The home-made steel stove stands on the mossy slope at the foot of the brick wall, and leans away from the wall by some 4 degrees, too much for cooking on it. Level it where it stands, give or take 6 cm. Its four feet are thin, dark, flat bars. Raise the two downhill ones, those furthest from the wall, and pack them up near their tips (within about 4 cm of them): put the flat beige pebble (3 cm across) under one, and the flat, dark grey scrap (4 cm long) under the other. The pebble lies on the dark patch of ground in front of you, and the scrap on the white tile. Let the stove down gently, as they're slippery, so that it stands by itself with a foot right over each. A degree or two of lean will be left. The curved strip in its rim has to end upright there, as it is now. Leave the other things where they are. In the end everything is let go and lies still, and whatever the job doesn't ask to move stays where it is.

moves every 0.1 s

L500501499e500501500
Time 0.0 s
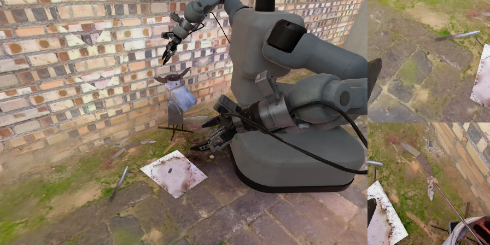C535 R472595523441581491489503599102e562515604 L505594360423557530537500593102e647565365

L499505495501499501500e499506501
L497511490502498502500e497512502
L496518485503498502500e495519503
L495525482503498503500e493524504
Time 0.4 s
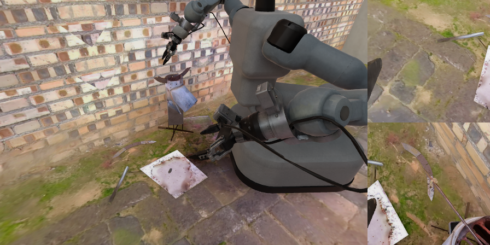C535 R472595523441581491489503599102e562515604 L504600355421554530535499594102e646570366

L494532481504497504500e491529506
L492542485506497503500e488534507
L489551490507499502500e483537506
L486559498507501502500e479540507
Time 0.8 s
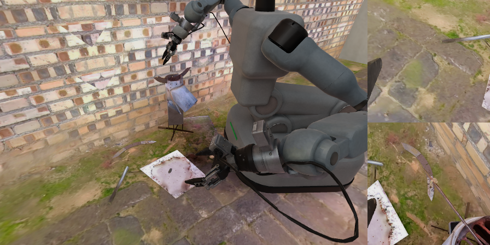C535 R472595523441581491489503599102e562515604 L500617350419549532533494594102e640584368

L482567507506502502500e475542508
L478574521507504501500e470543509
L474578536507507500500e464543509
L470579551506511499500e458542509
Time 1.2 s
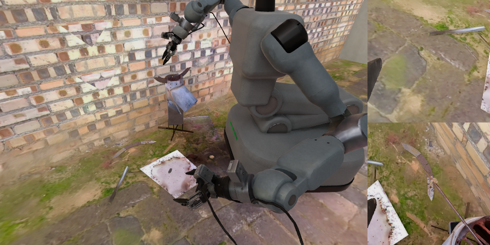C535 R472595523441581491489503599102e562515604 L491647360422546542541488590102e628600372

L467577565505514499500e453540509
L466573577504517500500e449537509
L469568588502521500500e445533510
L473562594500524499500e442529510
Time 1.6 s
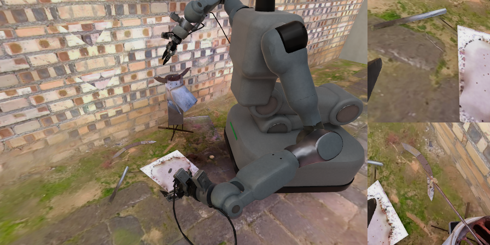C535 R472595523441581491489503599102e562515604 L480677393436545562564486576102e608614376

L477555596499526500500e439524509
L483548594497527501500e438518509
L490544587494529501500e439513509
L496538577492530501500e439508509
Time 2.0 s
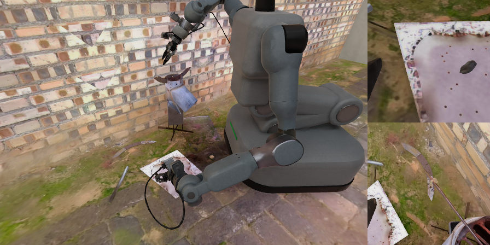C535 R472595523441581491489503599102e562515604 L476696430465550579589491545102e584621380

L500534563491529502500e441503508
L503530549490528503500e444498508
L506528534489527502500e447495507
L505525521488525502500e451492507
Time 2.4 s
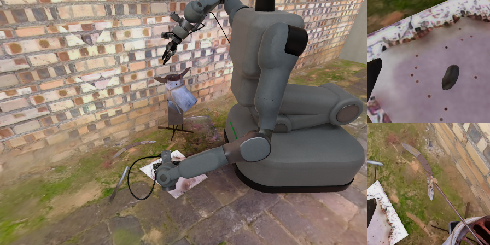C535 R472595523441581491489503599102e562515604 L479709448494561579600499507102e562621384

L504522509488523502500e456490506
L503518500489520502500e462490506
L500514494489517502500e469490505
L499510491491513501500e475491504
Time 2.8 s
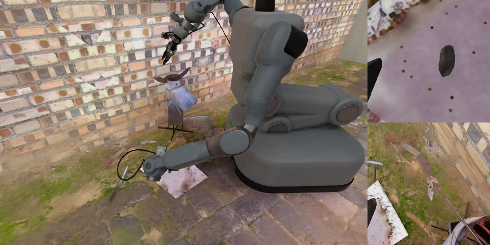C535 R472595523441581491489503599102e562515604 L480716448512573568598502480102e548617386

L498506492494510501500e481493503
L500505494496506500500e489495501
L500503497e496498500
L501501499
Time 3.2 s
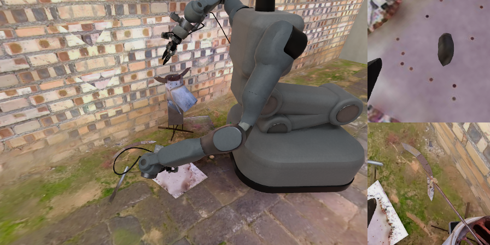C535 R472595523441581491489503599102e562515605 L480717446517576563596501473102e544615387

hold
hold
hold
R513507505502496498460 L501503501500500500460
R525514510503492496460 L501506502500501500460
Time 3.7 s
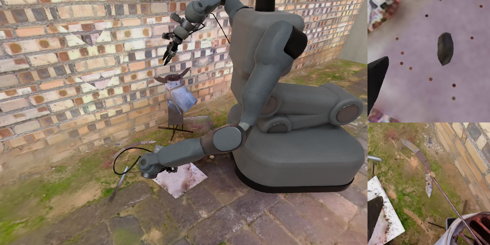C535 R476597525443582490485501599083e565518606 L480718446517576563596501473083e543616388

R530516511503492495460 L501508503500501500460
R528518510503491495460e523535510 L501508504500501500470
R526521509504490494471 L501509504500501500482
R520517506503492495484 L501507503500500500492e495497499
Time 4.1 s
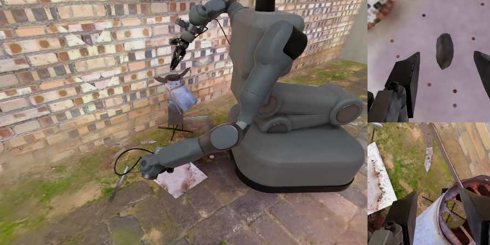C535 R487604528452587487471499596036e574526609 L481721448518575563596501471044e542616390

R517519509504491495500 L501507503e494496499
R518527511505489493500e503448485 L503510501499502500500
R513520510504494495500e498459486 L502507501
R508522508505494495500 L501507503
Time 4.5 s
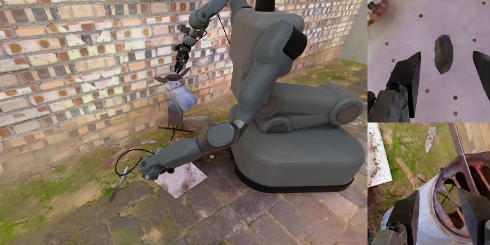C535 R492612531459590486459495591034e575510604 L482724449519576563595501470043e539615391

R507527504505491494500 L500508503
R506523502503493494500e480482490 L502507503
R503518502501497497500e483477487 L500506501
R500517503 L499505499
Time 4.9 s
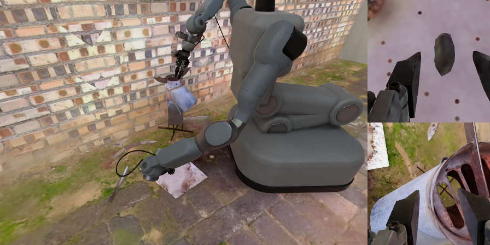C535 R493620532465593486451494587034e568504601 L482727450519576563595501470043e538615393

R503515502 L499504499
R502512501e486481487 L500503499
R500510501e484474483 L500502500
R502511504 L499502501e494496499
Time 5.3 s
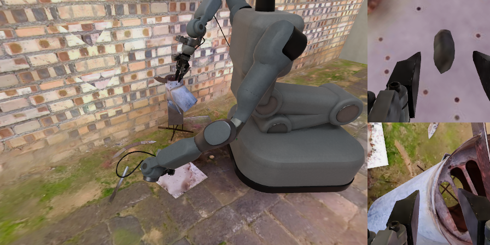C535 R493625532465593486451495587034e563499597 L482728450519576563596501470043e537614394

R502507502 Le494496498
R501505501e489482486 L500502497
R500505501e486479483 L500502497
R502507503 L500501498
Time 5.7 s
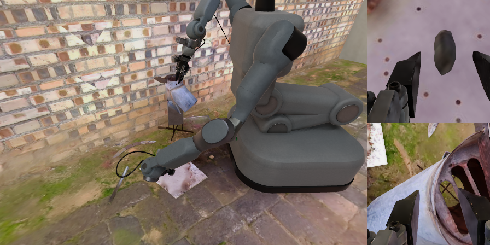C535 R494627533465593486451495587034e559494593 L482728450519576562595501470043e536614394

R502507501 L499501499
R501505501
R500504501e492492491 L499502500
R499503500e492490490 L499502501
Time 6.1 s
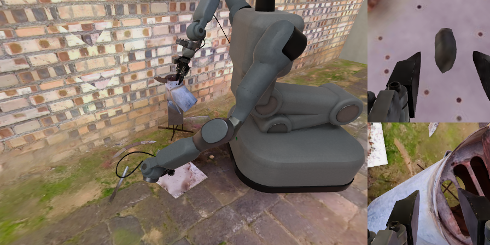C535 R494628532465593486451495587034e557493592 L482729449519576563595501470043e536613394

R501502502 L500502500
hold
hold
hold
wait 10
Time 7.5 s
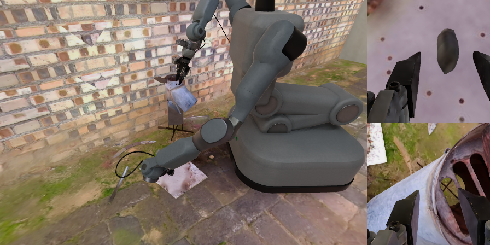C535 R494629533466593487451495587034e556492591 L482729450519576563595502470043e535613394

R500500500500500500467 L500501499500500500460
R500500500500500500467 L500501499500500500460
R500500500500500500479 L501501499499500500468
L500500500500500500485
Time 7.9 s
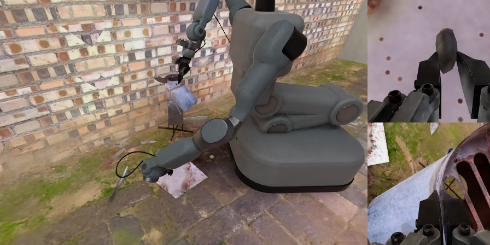C535 R494629532466593486451496587003e556492591 L482729450519576563595502470015e536613394

R498500502 L500500500500500500485
R498500502 L500500499500500500485
R499500502
R496498502 L500496500
R494496502 L500493500
R491494503 L501486502
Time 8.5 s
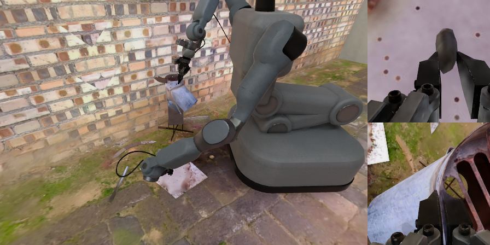C535 R495629532467593486451496587003e556492590 L482727449519576562595501470015e537614392

R488492503 L500481506
R486491505499500501498e502489492 L502475515
R485490507e504488491 L505472523
R485491506499500503498 L504479519
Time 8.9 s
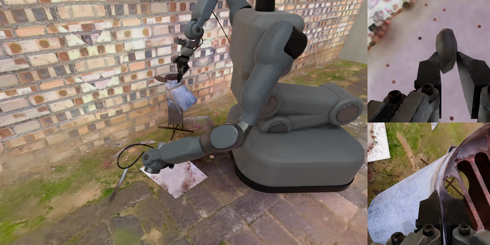C535 R494628534470594485451498587003e556489588 L484719454519576562595501470015e543615386

R485491507498500502498 L501490509
R483490509497501501498 L499497501
R481489513497501501498e505490494
R481489514497500501498e504488491 Le496496496
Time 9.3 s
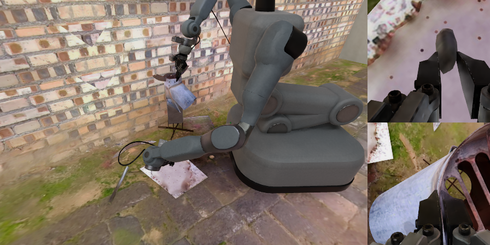C535 R492626537472594480451504587003e558487588 L484718456519576563595502470015e543615386

R480489516498500501498 Le496496496
R481490514498501502498
R483492511
R485493509499501502498e498492492
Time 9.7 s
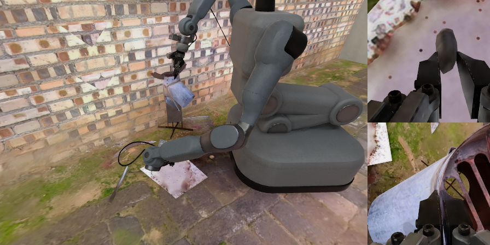C535 R489625541473594478451506587003e559486587 L484718456519576563595501469015e543614385

R487493509499500501498e496490489
R487494508499500501498
R488495506
R489495506499500501499
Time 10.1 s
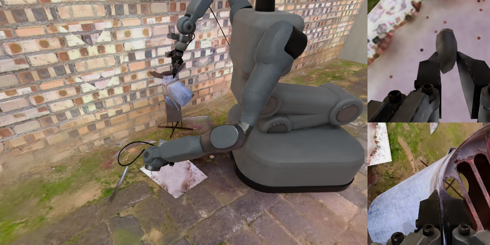C535 R487624543474594476451509587003e558484584 L484717456519576563595502470015e543614385

R489495506e497495494
R489495506499501501499e496494493
R491496505
R491496504
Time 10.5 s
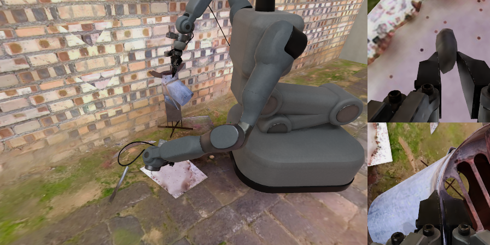C535 R486623545475594475452510587003e557483583 L484717456519576563595502470015e543614385

R492496502
R492497502
R492497502
R492496502
R492496502
R492497502
R492497502
R492496502
R492496502
R492497502
R492497502
R492496502
R492496502 L500500505e499500501
R492497502 L500501520502498501490e500501503
R492497502 L500501540505495501490e501503507
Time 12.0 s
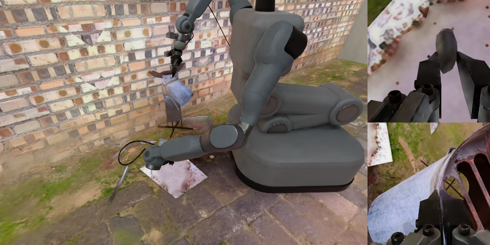C535 R486623545475594475452510587003e557483583 L483717460516575565596503473015e543614385

R492496502 L504501558507494501490e501506511
R492496502 L510502570507493501490e502507513
R492497502 L515503577507491501490e503507514
R492497502 L522503580507490500490e503508516
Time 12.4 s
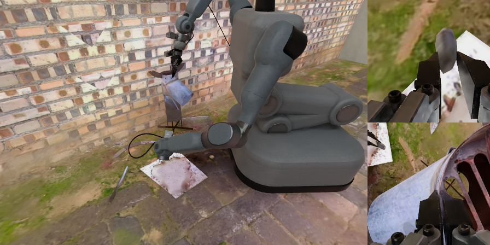C535 R486623545475594475452510587003e557483583 L484718489504568574599507488015e543616390

R492496502 L530504578506490499490e504508517
R492496502 L535505572504490498490e504508518
R492497502 L541507565502491497490e504507518
R492497502 L544508556501492497490e503507518
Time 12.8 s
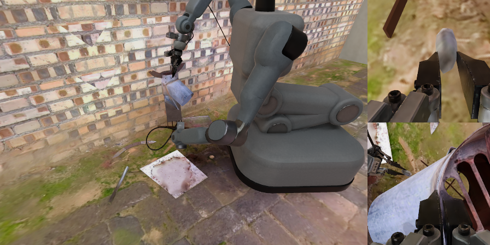C535 R486623545475594475452510587003e557483583 L494719514493564577600505504015e544619396

R492496502 L546509546499493497490e503506516
R492496502 L544510535498495497490e503505514
R492497502 L540508527498496498490e503504512
R492497502 L531507518497497498490e503503509
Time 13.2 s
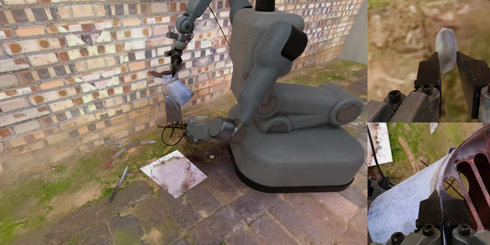C535 R486623545475594475452510587003e557483583 L511724529487567573599502515015e546621402

R492496502 L521504511e502502506
R492496502 L509500506e501501503
R492497502 L502499502
R492497502
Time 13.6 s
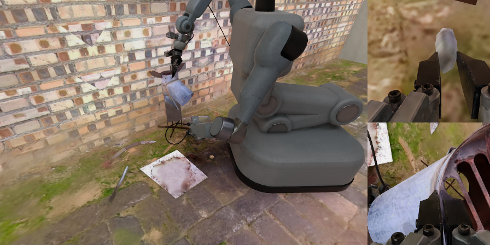C535 R486623545475594475452510587003e557483583 L515724531488567573599501516015e546622404

R492496502
R492496502
R492497502
R492497502
R492496502
R492496502
R492497502
R492497502
R492496502
R492496502
R492497502
R492497502 L500504505
R492496502 L500508510
R492496502 L501510512
R492497502 L501512510
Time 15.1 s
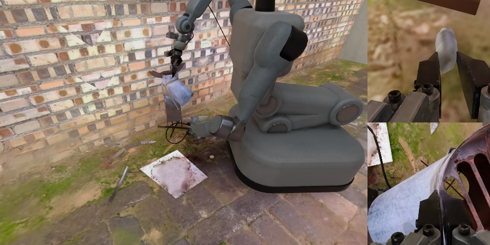C535 R486623545475594475452510587003e557483583 L515726535488567573599501516015e546622409

R492497502 L499510511
R492496502 L498507512
R492496502 L498504507
R492497502 L498503505
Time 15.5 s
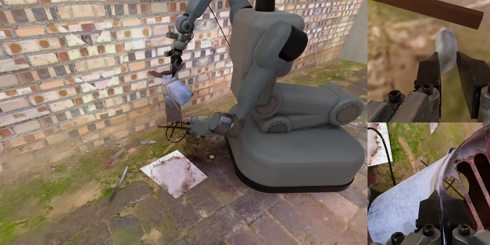C535 R486623545475594475452510587003e557483583 L515728540488567573599501516015e546623414

R492497502 L497502506
R492496502 L498501508
R492496502 L498500506
R492497502 L498501503
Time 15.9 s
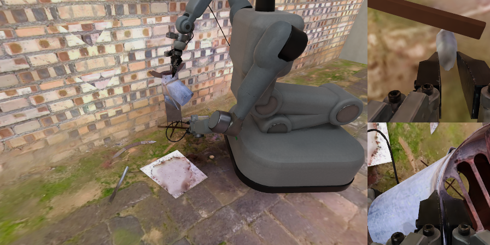C535 R486623545475594475452510587003e557483583 L515729542488567573599501516015e546623417

R492497502 L498501504
R492496502 L498500504
R492496502 L497500502
R492497502 L497501501
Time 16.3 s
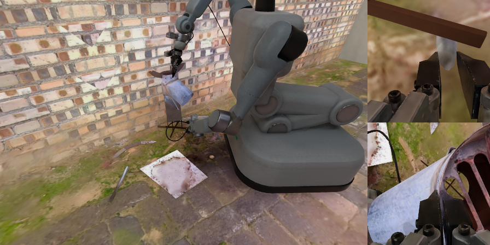C535 R486623545475594475452510587003e557483583 L515729544488567573599501516015e546623419

R492497502 L498501502
R492496502
R492496502
R492497502 L499501498
R492497502 L499501498
R492496502
R492496502
R492497502
R492497502
R492496502
R492496502
R492497502
R492497502
R492496502
R492496502 L499502499
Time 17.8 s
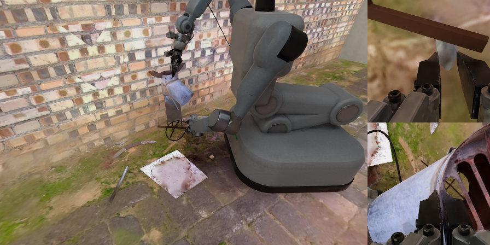C535 R486623545475594475452510587003e557483583 L514729545488567573599501515015e546623420

R492497502 L499503499
R492497502 L500503499500500500516
R492496502 L500502499499500500516
R492496502 L501502499499500500513
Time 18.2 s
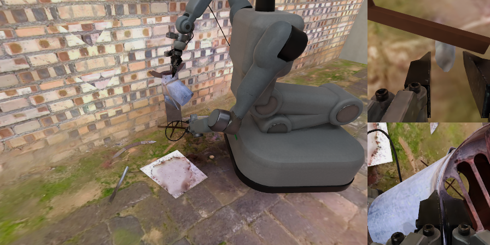C535 R486623545475594475452510587003e557483583 L514728545488567574599501515028e546623420

R492497502 L501502498
R492497502 L500503498
R492496502 L500503498
R492496502 L500503498
R492497502 L501501496
R492497502 L501499493
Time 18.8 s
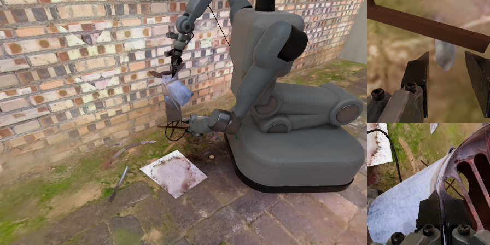C535 R486623545475594475452510587003e557483583 L514729544488567573599501515029e546623419

R492497502 L502492488
R492496502 L503485486
R492496502 L504475485501500500525
R492497502 L506468485502500500525
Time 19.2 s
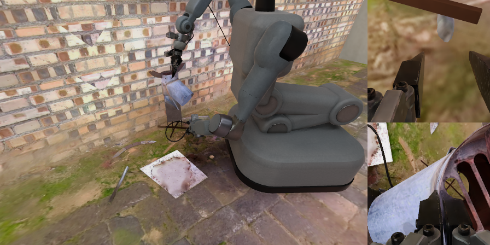C535 R486623545475594475452510587003e557483583 L515724535488568572599501516044e546622409

R492497502 L504477493502500500517
R492496502 L503488502
R492496502 L502494506
R492497502 L501497503
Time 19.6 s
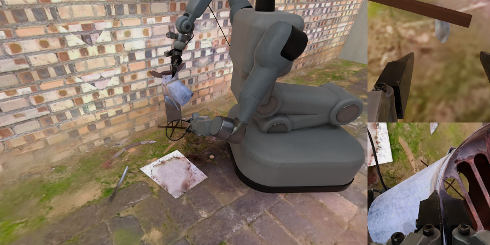C535 R486623545475594475452510587003e557483583 L515720534488568573599501515054e546621404

R492497502 L501498503
R492496502 L501498503
R492496502 L501498503
R492497502 L501498503
R492497502 L501498503
R492496502 L501498502
R492496502
R492497502
R492497502
R492496502
R492496502 L503500491500504501500e496497492
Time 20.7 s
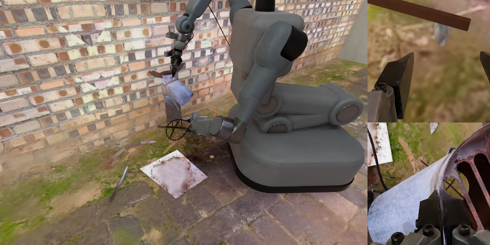C535 R486623545475594475452510587003e557483583 L516719534488567573599501515054e545620401

R492497502 L515501465500515504500e487487470
R492497502 L532503427499528506500e479472444
R492496502 L549505392496535504500e478459429
R492496502 L561501377494536500500e483452429
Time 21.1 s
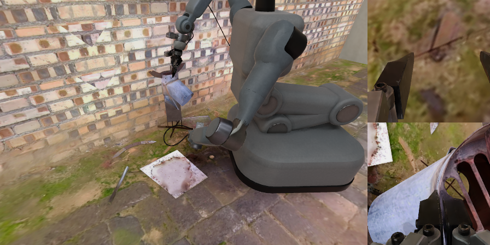C535 R486623545475594475452510587003e557483583 L531721501514569571597506475054e539610382

R492497502 L561495386495531497500e490455442
R492497502 L543493423496520497500e496469464
R492496502 L518495469498509498500e498487486
R492496502 L505496498501503499500
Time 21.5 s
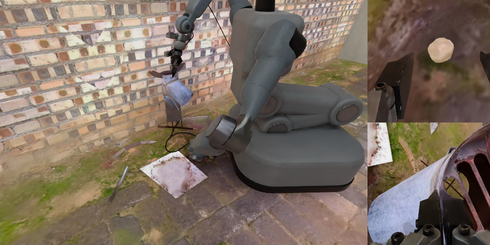C535 R486623545475594475452510587003e557483583 L545719474533571562588501452054e536599368

R492497502 L500499502
R492497502
R492496502
R492496502
R492497502
R492497502
R492496502
R492497502
R492497502
R492496502
R492496502
R492497502
R492497502 L502505503
R492497502 L504511506
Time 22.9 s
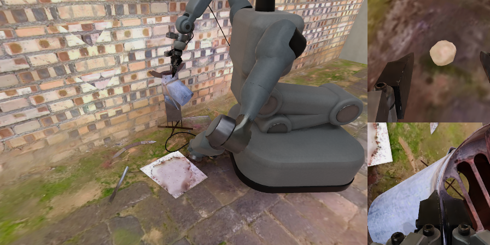C535 R486623545475594475452510587003e557483583 L545720476533571562588501452054e536599369

R492496502 L505514508
R492496502 L504515507
R492497502 L503510503
R492497502 L503508502
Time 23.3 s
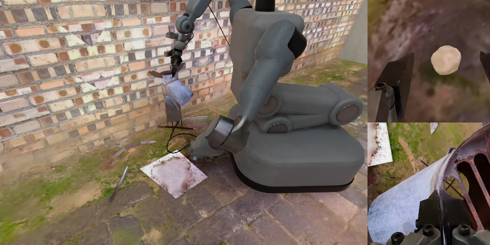C535 R486623545475594475452510587003e557483583 L546724478533571562588501452054e536603373

R492496502 L503509503
R492496502 L504509504
R492497502 L503506502
R492497502 L501506500
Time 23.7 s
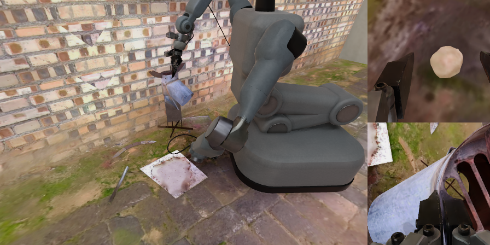C535 R486623545475594475452510587003e557483583 L547727480533571562588501452054e537605375

R492496502 L501506500
R492496502 L501506499
R492497502 L501506499
R492497502 L501505499
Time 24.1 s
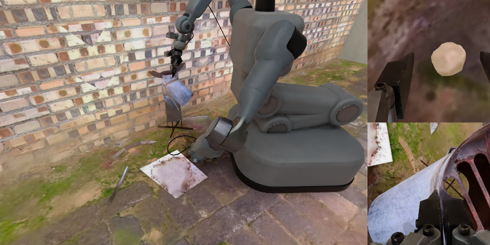C535 R486623545475594475452510587003e557483583 L547729480533571562588501452054e537605376

R492497502 L501504499
R492496502 L501504499
R492496502 L501503500
R492497502 L502502500
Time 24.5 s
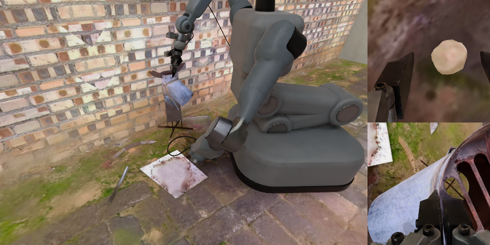C535 R486623545475594475452510587003e557483583 L547730480533571562588501452054e537606377

R492497502 L502501499
R492496502 L501501499
R492496502 L501501499
R492497502 L501501499
R492497502 L501501499
R492496502 L501501499
R492496502 L501501499
R492497502
R492497502
R492496502
R492496502
R492497502 L501501499500500500460
R492497502 L501501499500500500460
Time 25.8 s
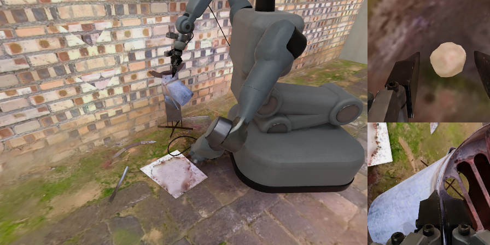C535 R486623545475594475452510587003e557483583 L548730480533570563588501452036e537606377

R492496502 L500501498499500500460
R492496502 L499500498499500500472
R492497502 L499500499499500500472
R492497502 L499500499500500500472
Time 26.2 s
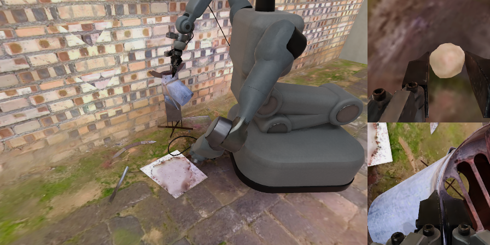C535 R486623545475594475452510587003e557483583 L548730480533571562588501452028e537606377

R492496502 L499497499
R492496502 L499493499
R492497502 L497486500
R492497502 L493480504
R492496502 L485474511
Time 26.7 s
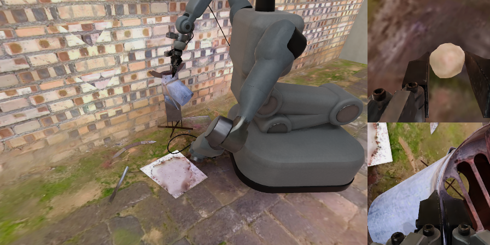C535 R486623545475594475452510587003e557483583 L547725479534571561587500451028e536604375

R492496502 L479470516
R492497502 L483478513
R492497502 L492490506
R492496502 L499498500
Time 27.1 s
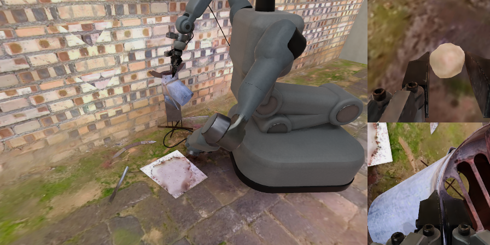C535 R486623545475594475452510587003e557483583 L543719483533571562588501452028e533602375

R492496502 L499498501
R492497502 L499498501
R492497502 L499498501
R492496502 L499498501
R492496502 L499498501
R492497502 L499498501
R492497502
R492496502
R492496502
R492497502
R492497502 L485502509500495501490e499503504
R492496502 L448506530501484502490e497511518
R492497502 L406509551502472503490e496520535
R492497502 L381510557502464503490e496524547
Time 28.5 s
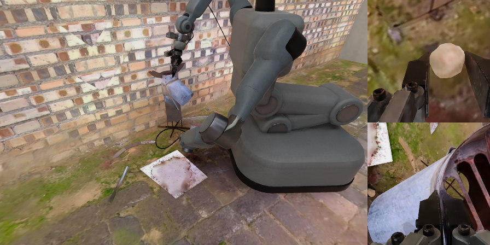C535 R486623545475594475452510587003e557483583 L517721499513570570598504479028e533606383

R492496502 L381509547502461500490e498523550
R492496502 L404509530501465498490e501518544
R492497502 L441509512500477498490e502511529
R492497502 L478506502500491499490e502505513
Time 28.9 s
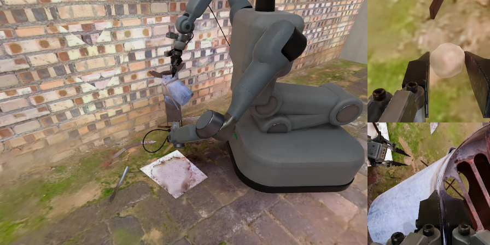C535 R486623545475594475452510587003e557483583 L484723511485568571598502519028e533613398

R492496502 L495504498
R492496502 L499502499
R492497502
R492497502
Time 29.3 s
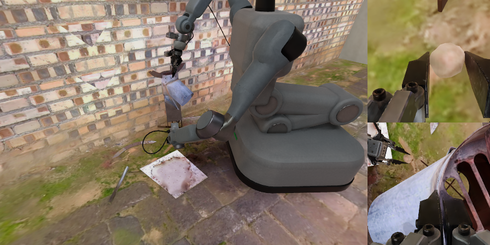C535 R486623545475594475452510587003e557483583 L483723510484569571598502520028e533613398

R492496502
R492496502
R492497502
R492497502
R492496502
R492496502
R492497502
R492497502
R492496502
R492497502 L499504507
R492497502 L498507514
R492496502 L498509517
R492496502 L497511515
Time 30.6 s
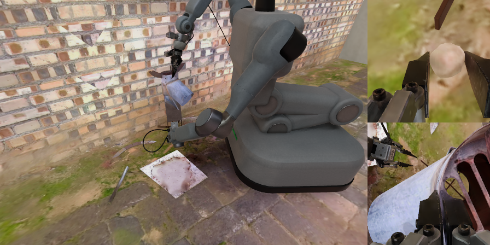C535 R486623545475594475452510587003e557483583 L482726517484568571598502520028e532614405

R492497502 L497510513
R492497502 L497507512
R492496502 L498504506
R492496502 L498503505
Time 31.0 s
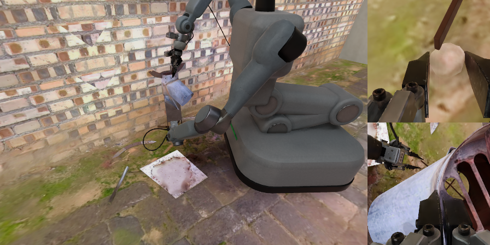C535 R486623545475594475452510587003e557483583 L481728522484568571598502520028e532615412

R492497502 L498502505
R492497502 L498501508
R492497502 L498501506
R492496502 L498501503
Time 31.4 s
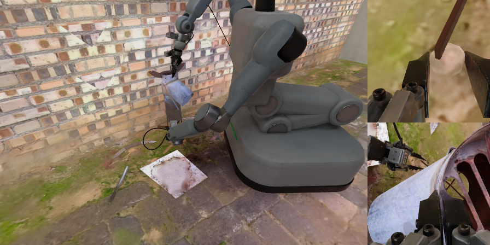C535 R486623545475594475452510587003e557483583 L481728524484569571598502520028e532615416

R492496502 L499500504
R492497502 L499499505
R493497502 L499499505
R493497501 L500499504
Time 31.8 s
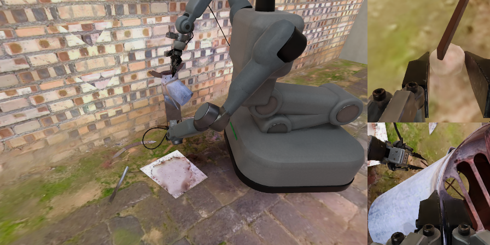C535 R486623545475594475452510587003e557483583 L480728525484569571598502520028e532615417

R494496501 L500499505
R494496500 L501499504
R494496500 L501499503
R494496499 L501499502
R494496499 L501499502
R494496500 L501499502
R494496500 L501499502
R494496499 L501499502
R494496499 L501499502
R494496500 L501499502
R494496500 L501499502
R494496499 L501499502
R494496499
R494496499
R493496499
R492496501 L500499501
R492496503498500501499
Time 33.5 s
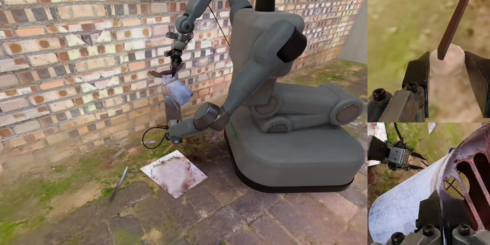C535 R486623546475594475452510587003e557483583 L480728526484569571598502520028e532615418

R491495504 L499500501
R490495505e498497496
R491495503e497496494 L498500499
R491495503499500501499 L498501498501500500490
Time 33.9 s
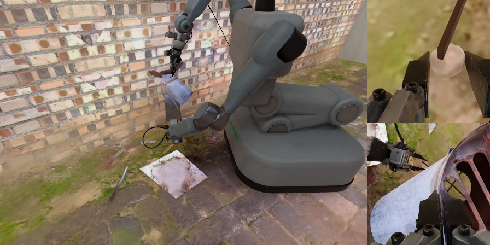C535 R485623547476593474452512587003e556482582 L481728527485569571598502520028e532615418

R490495504 L498501499502500500490
R491495503 L497501500502499500490
R492496501 L497502500502499500490
R493496500 L498502500502499501490
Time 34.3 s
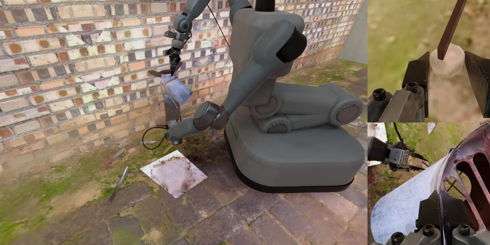C535 R484623548476593474452512587003e556482582 L480728528484566573598501520028e532615420

R494496499e497496495 L498502500502499501490
R494496499e497496495 L499502499
R494496499 L499502498
R494496498 L499502498
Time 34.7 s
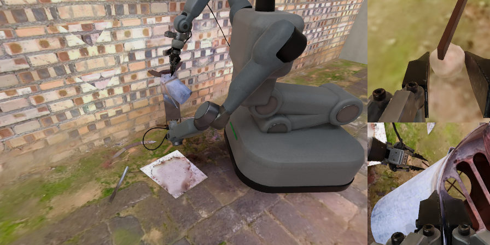C535 R484623548476593474452512587003e555481581 L480728528483565574598502520028e533615421

R494496498 L499501498
R494496498 L499501498
R494496498 L499502498
R494496498 L499502498
R494496499 L499501498
R495497499 L499501498
R495497499 L499502498
R495497498 L499502498
R495497498 L499502498
R495497498 L500502498
R495497499 L500502498
R495497499 L500501498
R496497499 L500502498
R497497498 L500502498
R497497498 L500502498
R496497498 L500502498
R496497498 L500502498
R497498498 L500501498
R497497498
R497497498 L500501499
R497497498 L500501499
R497497498 L500501498
R497497498 L500501498
R497498499 L501500497
R497498499 L501500496
R498498499 L501500496
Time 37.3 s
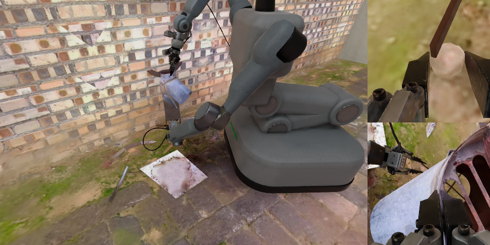C535 R483622548475593474452512587003e555481581 L480728528484565575598501520028e533616420

L499500496
L499500495
L499500496
L498501497
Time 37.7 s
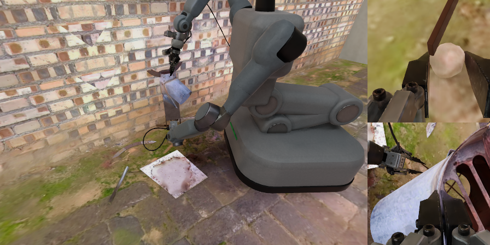C535 R483622548475593474452512587003e555481581 L481727527484564575598501520028e533616418

L498501497
L498501497
L497501497
L497501497
L497501497
L497501497
L497501497
L498501497
L499501498
L499501498
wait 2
L499501499
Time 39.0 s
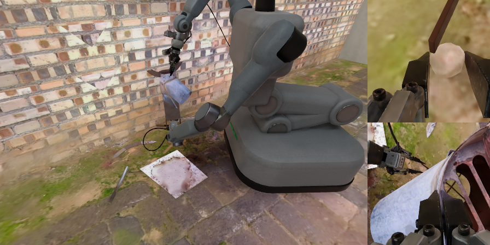C535 R483622548475593474452512587003e555481581 L480728527484565574598501520028e533616418

L498501499
L498501500500500500521
L499499502500500500521
L499499501500500500518
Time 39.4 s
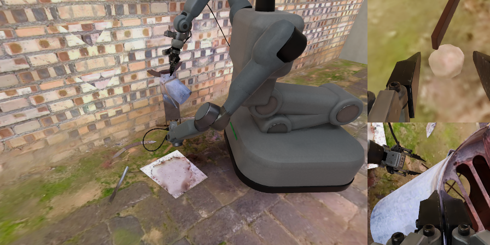C535 R483622548475593474452512587003e555481581 L480728526484565574598501520045e533616419

L499499500500500500506
hold
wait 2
L499496501
L499492501
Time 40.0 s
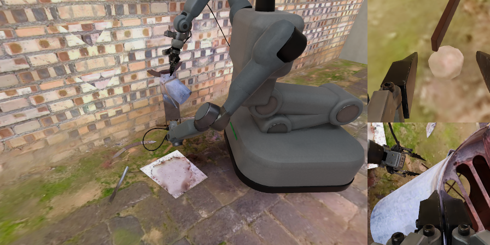C535 R483622548475593474452512587003e555481581 L480727526484565574598501520048e532615418

L498489503499504504500
L497489505498509508500
L497490506497513510494
L496492505496515512494
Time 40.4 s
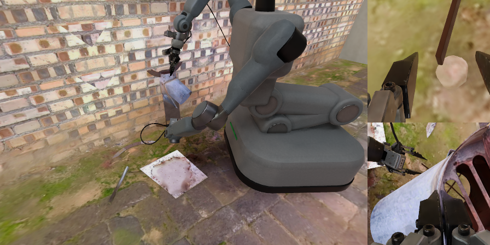C535 R483622548475593474452512587003e555481581 L479724527486566574599513507045e529613417

L497494505496515512488
L498497505496515512491
L499499503496514512490
L498500501496513511494
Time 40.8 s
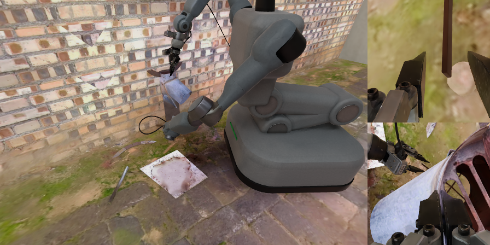C535 R483622548475593474452512587003e555481581 L479723529490568572594530485033e525610419

L499500501498508506500
hold
hold
hold
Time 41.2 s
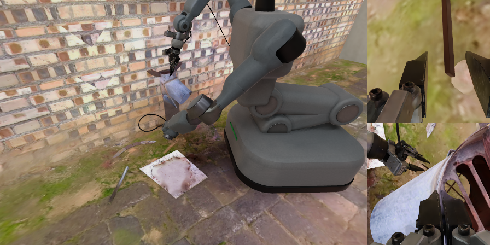C535 R483622548475593474452512587003e555481581 L478723529491569572593533481031e524609420

hold
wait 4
L500500500500500500469
L500500500500500500469
L500500500500500500480
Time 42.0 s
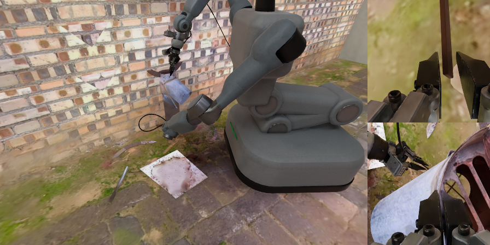C535 R483622548475593474452512587003e555481581 L479723529491569572592533480015e524609420

L500500500500499500485
R500500500 L500500500500500500485
L500500500500500500485
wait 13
R501501499 L501500499
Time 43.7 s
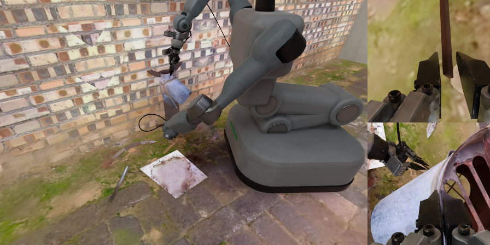C535 R483622548475593473452512587003e555481581 L478723529491569572592533480015e524609420

R502501498 L501500498
R502501498 L501500497
R503501497500501500499 L502500496
R504502497 L502501496500501500490
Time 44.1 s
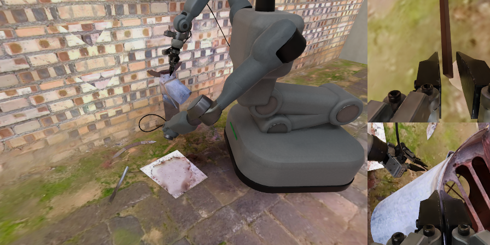C535 R482622548474593474452511587003e555481581 L479723528491569572592533481015e524609419

R505502497 L503501496
R506502497500501499499 L503501496
R506502497 L503501495500502500490
R506503497500502499499 L503501495
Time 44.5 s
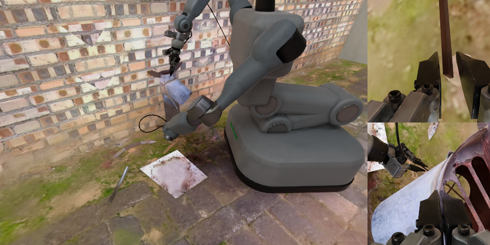C535 R483622546474593474453512588003e556481581 L479723527491569572592533480015e524609418

R506503498 L503501495
R506503498 L503501496
R505503500 L503501497
R505503500 L503501498e505504497
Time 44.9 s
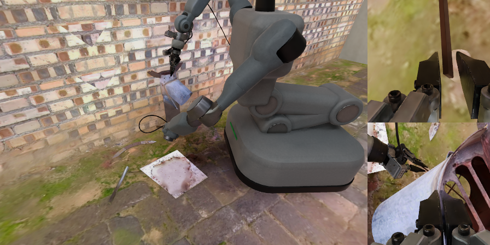C535 R483622545473593474454512588003e556481581 L480723526492569572592533479015e524609417

R505503501 L502501498e505504498
R505503501 L502500499
R505503501 L502500499
R505503501 L502501499
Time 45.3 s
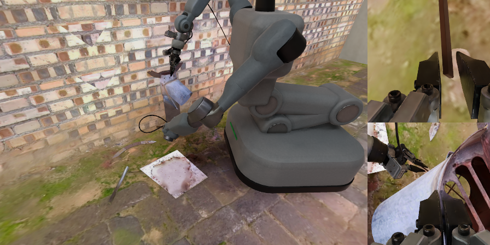C535 R483622545473593474454512588003e556481581 L480723525492569572592533479015e525609416

R505503501
R504503501
R504502502
R503502502
R503502502
R503502502
R503502502
R503502502
R503502502
R503502501
R502502501
R502502501
R502502502
R502502502
R501501501
R501501501
R501502502
R502502502
R501501501
R502502500
R502502500
R503503498501500501499 L499501499501501501490
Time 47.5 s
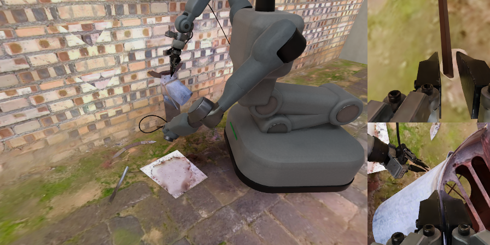C535 R484622544473593474454512588003e556481580 L480723525492568572592533479016e525610416

R504503496 L499502498
R505504495502500500499 L500502498
R505504495 L500502499501500501490
R505504495502500501499 L499502499
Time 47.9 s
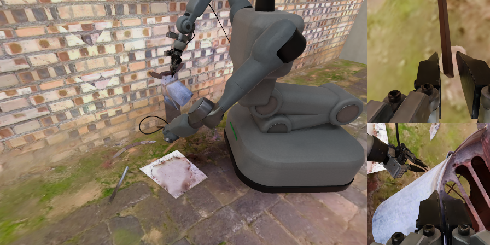C535 R485622543472593475454510588003e556480580 L480724525492568573591534478016e525610416

R504504495 L499502499501500501490
R503504497
R502503499 L499501500
R502503500 L499501500501500500514
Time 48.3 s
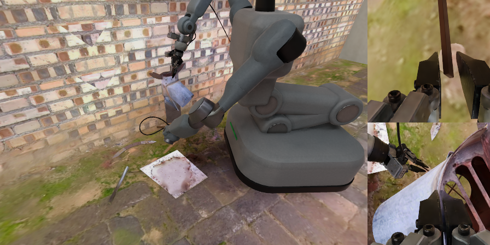C535 R486623541471593476454509588003e556480580 L480725525492567574591535478016e526610417

R501503501 L499500500501500500509
R501502501 L499500501500499500507
R500502502 L500499502
R500502503 L499499502
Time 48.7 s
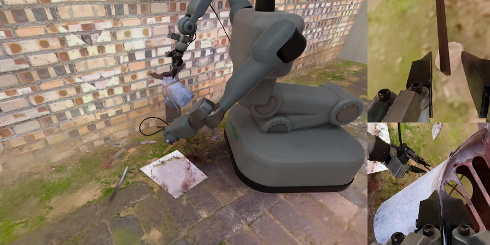C535 R487623540472593476454509588003e556480580 L480725524492567574591535478024e526611417

R499502503 L498499501
R499501502 L499497500501500501512
R499501502 L499494499501500501512
R499502503 L499489495500499500519
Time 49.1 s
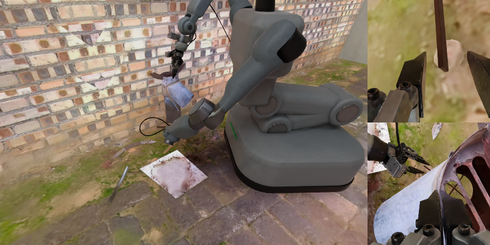C535 R487623540472593476454509588003e556480580 L481724523492567574591535478036e526610414

R499502503 L499485494500499500513
R499502503 L499486497501500500508e501499483
R499502503 L500488499501500500510e503500487
R499502503 L500489499501499500509
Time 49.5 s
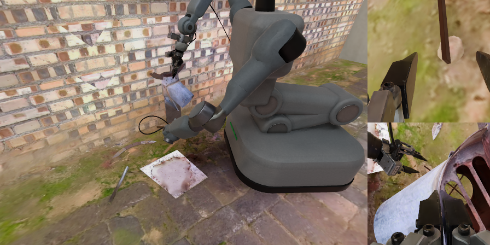C535 R487623540472593476454509588003e556480580 L481720520492567574591535478050e526609408

R499502502 L500491498501499500506
R499502503 L499492499
R499501503 L498493499
R499501503 L498494499
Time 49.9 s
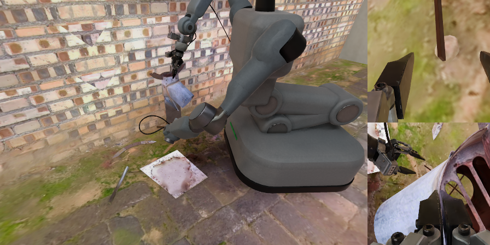C535 R487623540472593476454509588003e555480580 L482719518492567574591535479054e526609404

R499501503 L498494499
R499501503 L497493499
R499501503 L497494500
R499501503 L497496502
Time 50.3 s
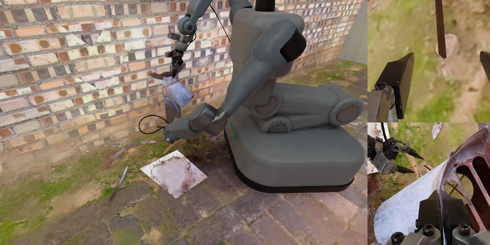C535 R487623540472593476454509588003e555480580 L482717517492567574591535479054e526608402

R499501503 L498497503
R499501503 L497498502
R499501503 L497498502
R499501503 L498498502
R499501503 L498498502
R499501503 L498497503
R499501503 L497498502
R499501503 L497498502
R499501503 L497498502
R499501503 L498498502
R499501503 L498498502
R499501503 L498498502
R499501503 L498498502
R499502502 L498498496500499499517
R500502502 L499498490500499498517
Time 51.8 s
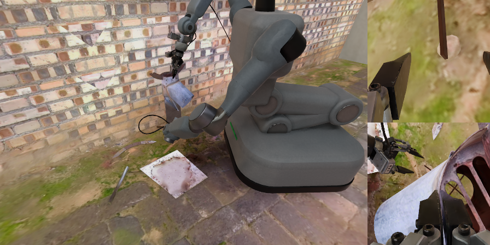C535 R487623540472593476454509588003e555480580 L481716517492567574592534479063e526608401

R501502501 L500498479499498497512
R502503501 L501498472499497496500
R502503501 L501497468499497495500
R501502501 L501497466499496494500
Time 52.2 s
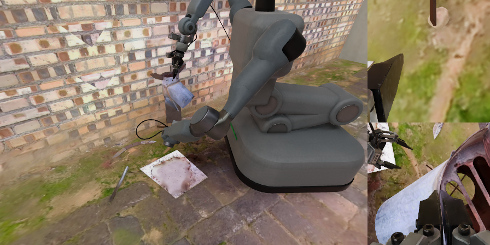C535 R488624540472593476454509588003e555480580 L481716505493568573594528483071e527606393

R500502502 L500498478499497497500
R500501502501500500514 L501498478499498497500
R501501502501500500506 L503496473500498495500
R501502502 L499498473499497496500
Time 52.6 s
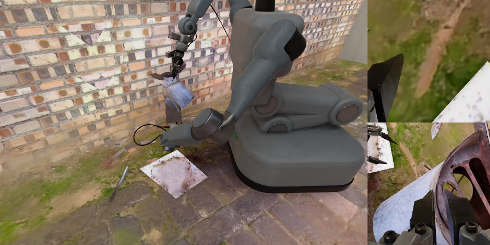C535 R487623540471593477454508589009e556480580 L481716494494570571597522486071e528604385

R503503500 L499498474499497496500
R503503500 L503496473500497495500
R503503500 L500498474499497497500
R503503500501500500511 L500498474499497496500
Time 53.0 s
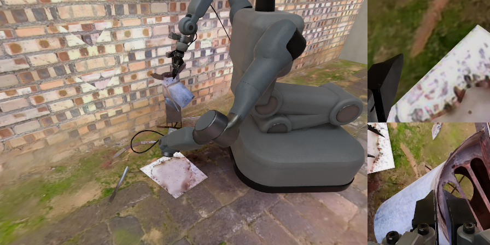C535 R487623540471593477454508589009e556480580 L482715483496571570598516490071e530601378

R504503500501500500512 L503496472500497495500
R504503500500500499508 L499498473499498497500
R506502498499499498513 L500498474499498496500
R506501498500500499511 L501496474500497495500
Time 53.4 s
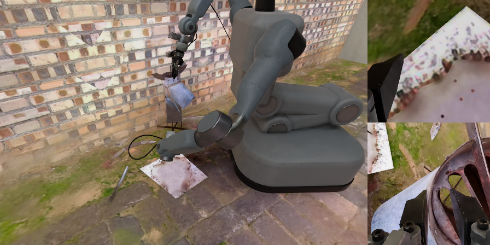C535 R487623540470593477454507589024e556480579 L482714473498572569599509493071e532599373

R504496499500500499512 L500498466499496495500
R504491499500499499506 L501499468498497495500
R504495500 L500498483
R504491500500500499505 L499498489500498499500
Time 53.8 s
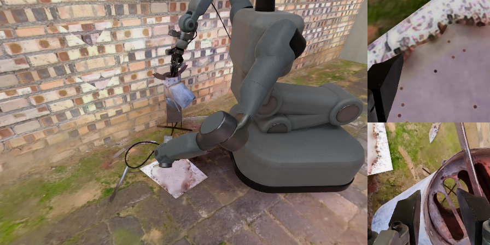C535 R487619540470593477454507589032e559478578 L482713462499573568600504497071e533596368

R505486499499500498505 L500499490500498498500
R503486498 L501500488
R503490500500500499511 L500500493
R504492500500500499510 L500500496
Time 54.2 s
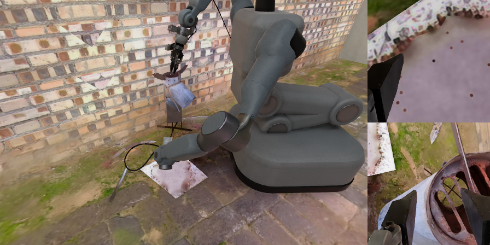C535 R486613540470593477454507589041e563475576 L482713459500574568600502498071e534595366

R504493499500500499507
R505496499e501492489 L500500498
R505498499e498492488 L500500498
R505499499 L500500497
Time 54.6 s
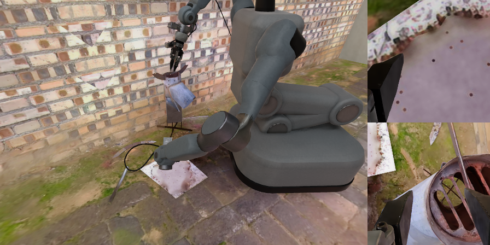C535 R486610541470593477454507589045e565472573 L483713459500574568600502498071e534595366

R505499499 L500500498
R504498499 L500500498
R504498499 L500500498500499499500
R504500499e497495491
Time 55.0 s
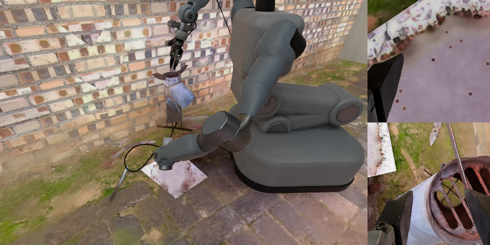C535 R486608541470593477454507589045e566471572 L483713458500573568600502498071e534595366

R505502498e495495492
R505505500
R506506499
R506505498
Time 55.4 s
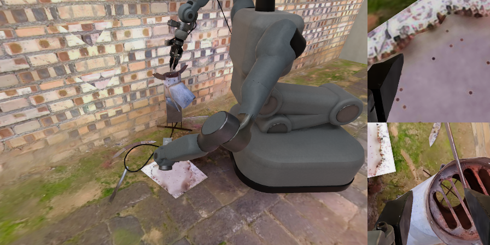C535 R486607541469592478454506589045e566470570 L482713458500574568600501499071e534595366

R506505498
R506505498
R506505498
R506505498
R504504499
R502502499
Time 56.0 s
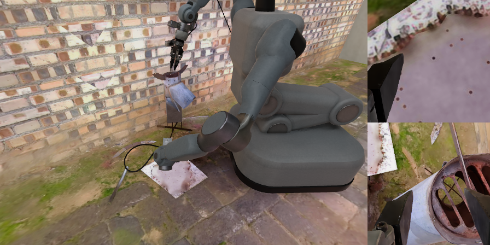C535 R487608540470593477454507589045e565470570 L482713458500574568600501499071e534595366

hold
hold
hold
hold
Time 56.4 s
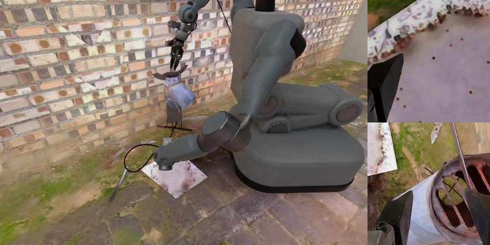C535 R487608540471593477454507589045e565470570 L482713458500574568600501499071e534595366

hold
hold
hold
hold
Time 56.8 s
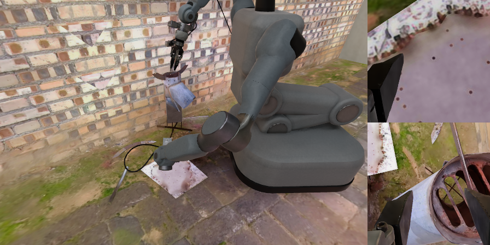C535 R487609540471593477454507589045e565470570 L482713458500574568600501499071e534595366

hold
hold
hold
hold
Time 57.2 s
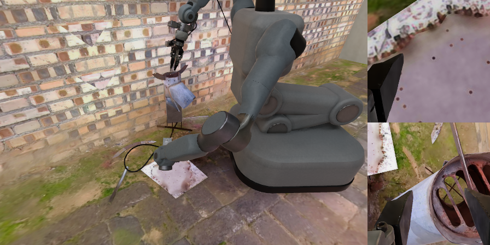C535 R487609540471593477454507589045e565470570 L482713458500574568600501499071e534595366

done
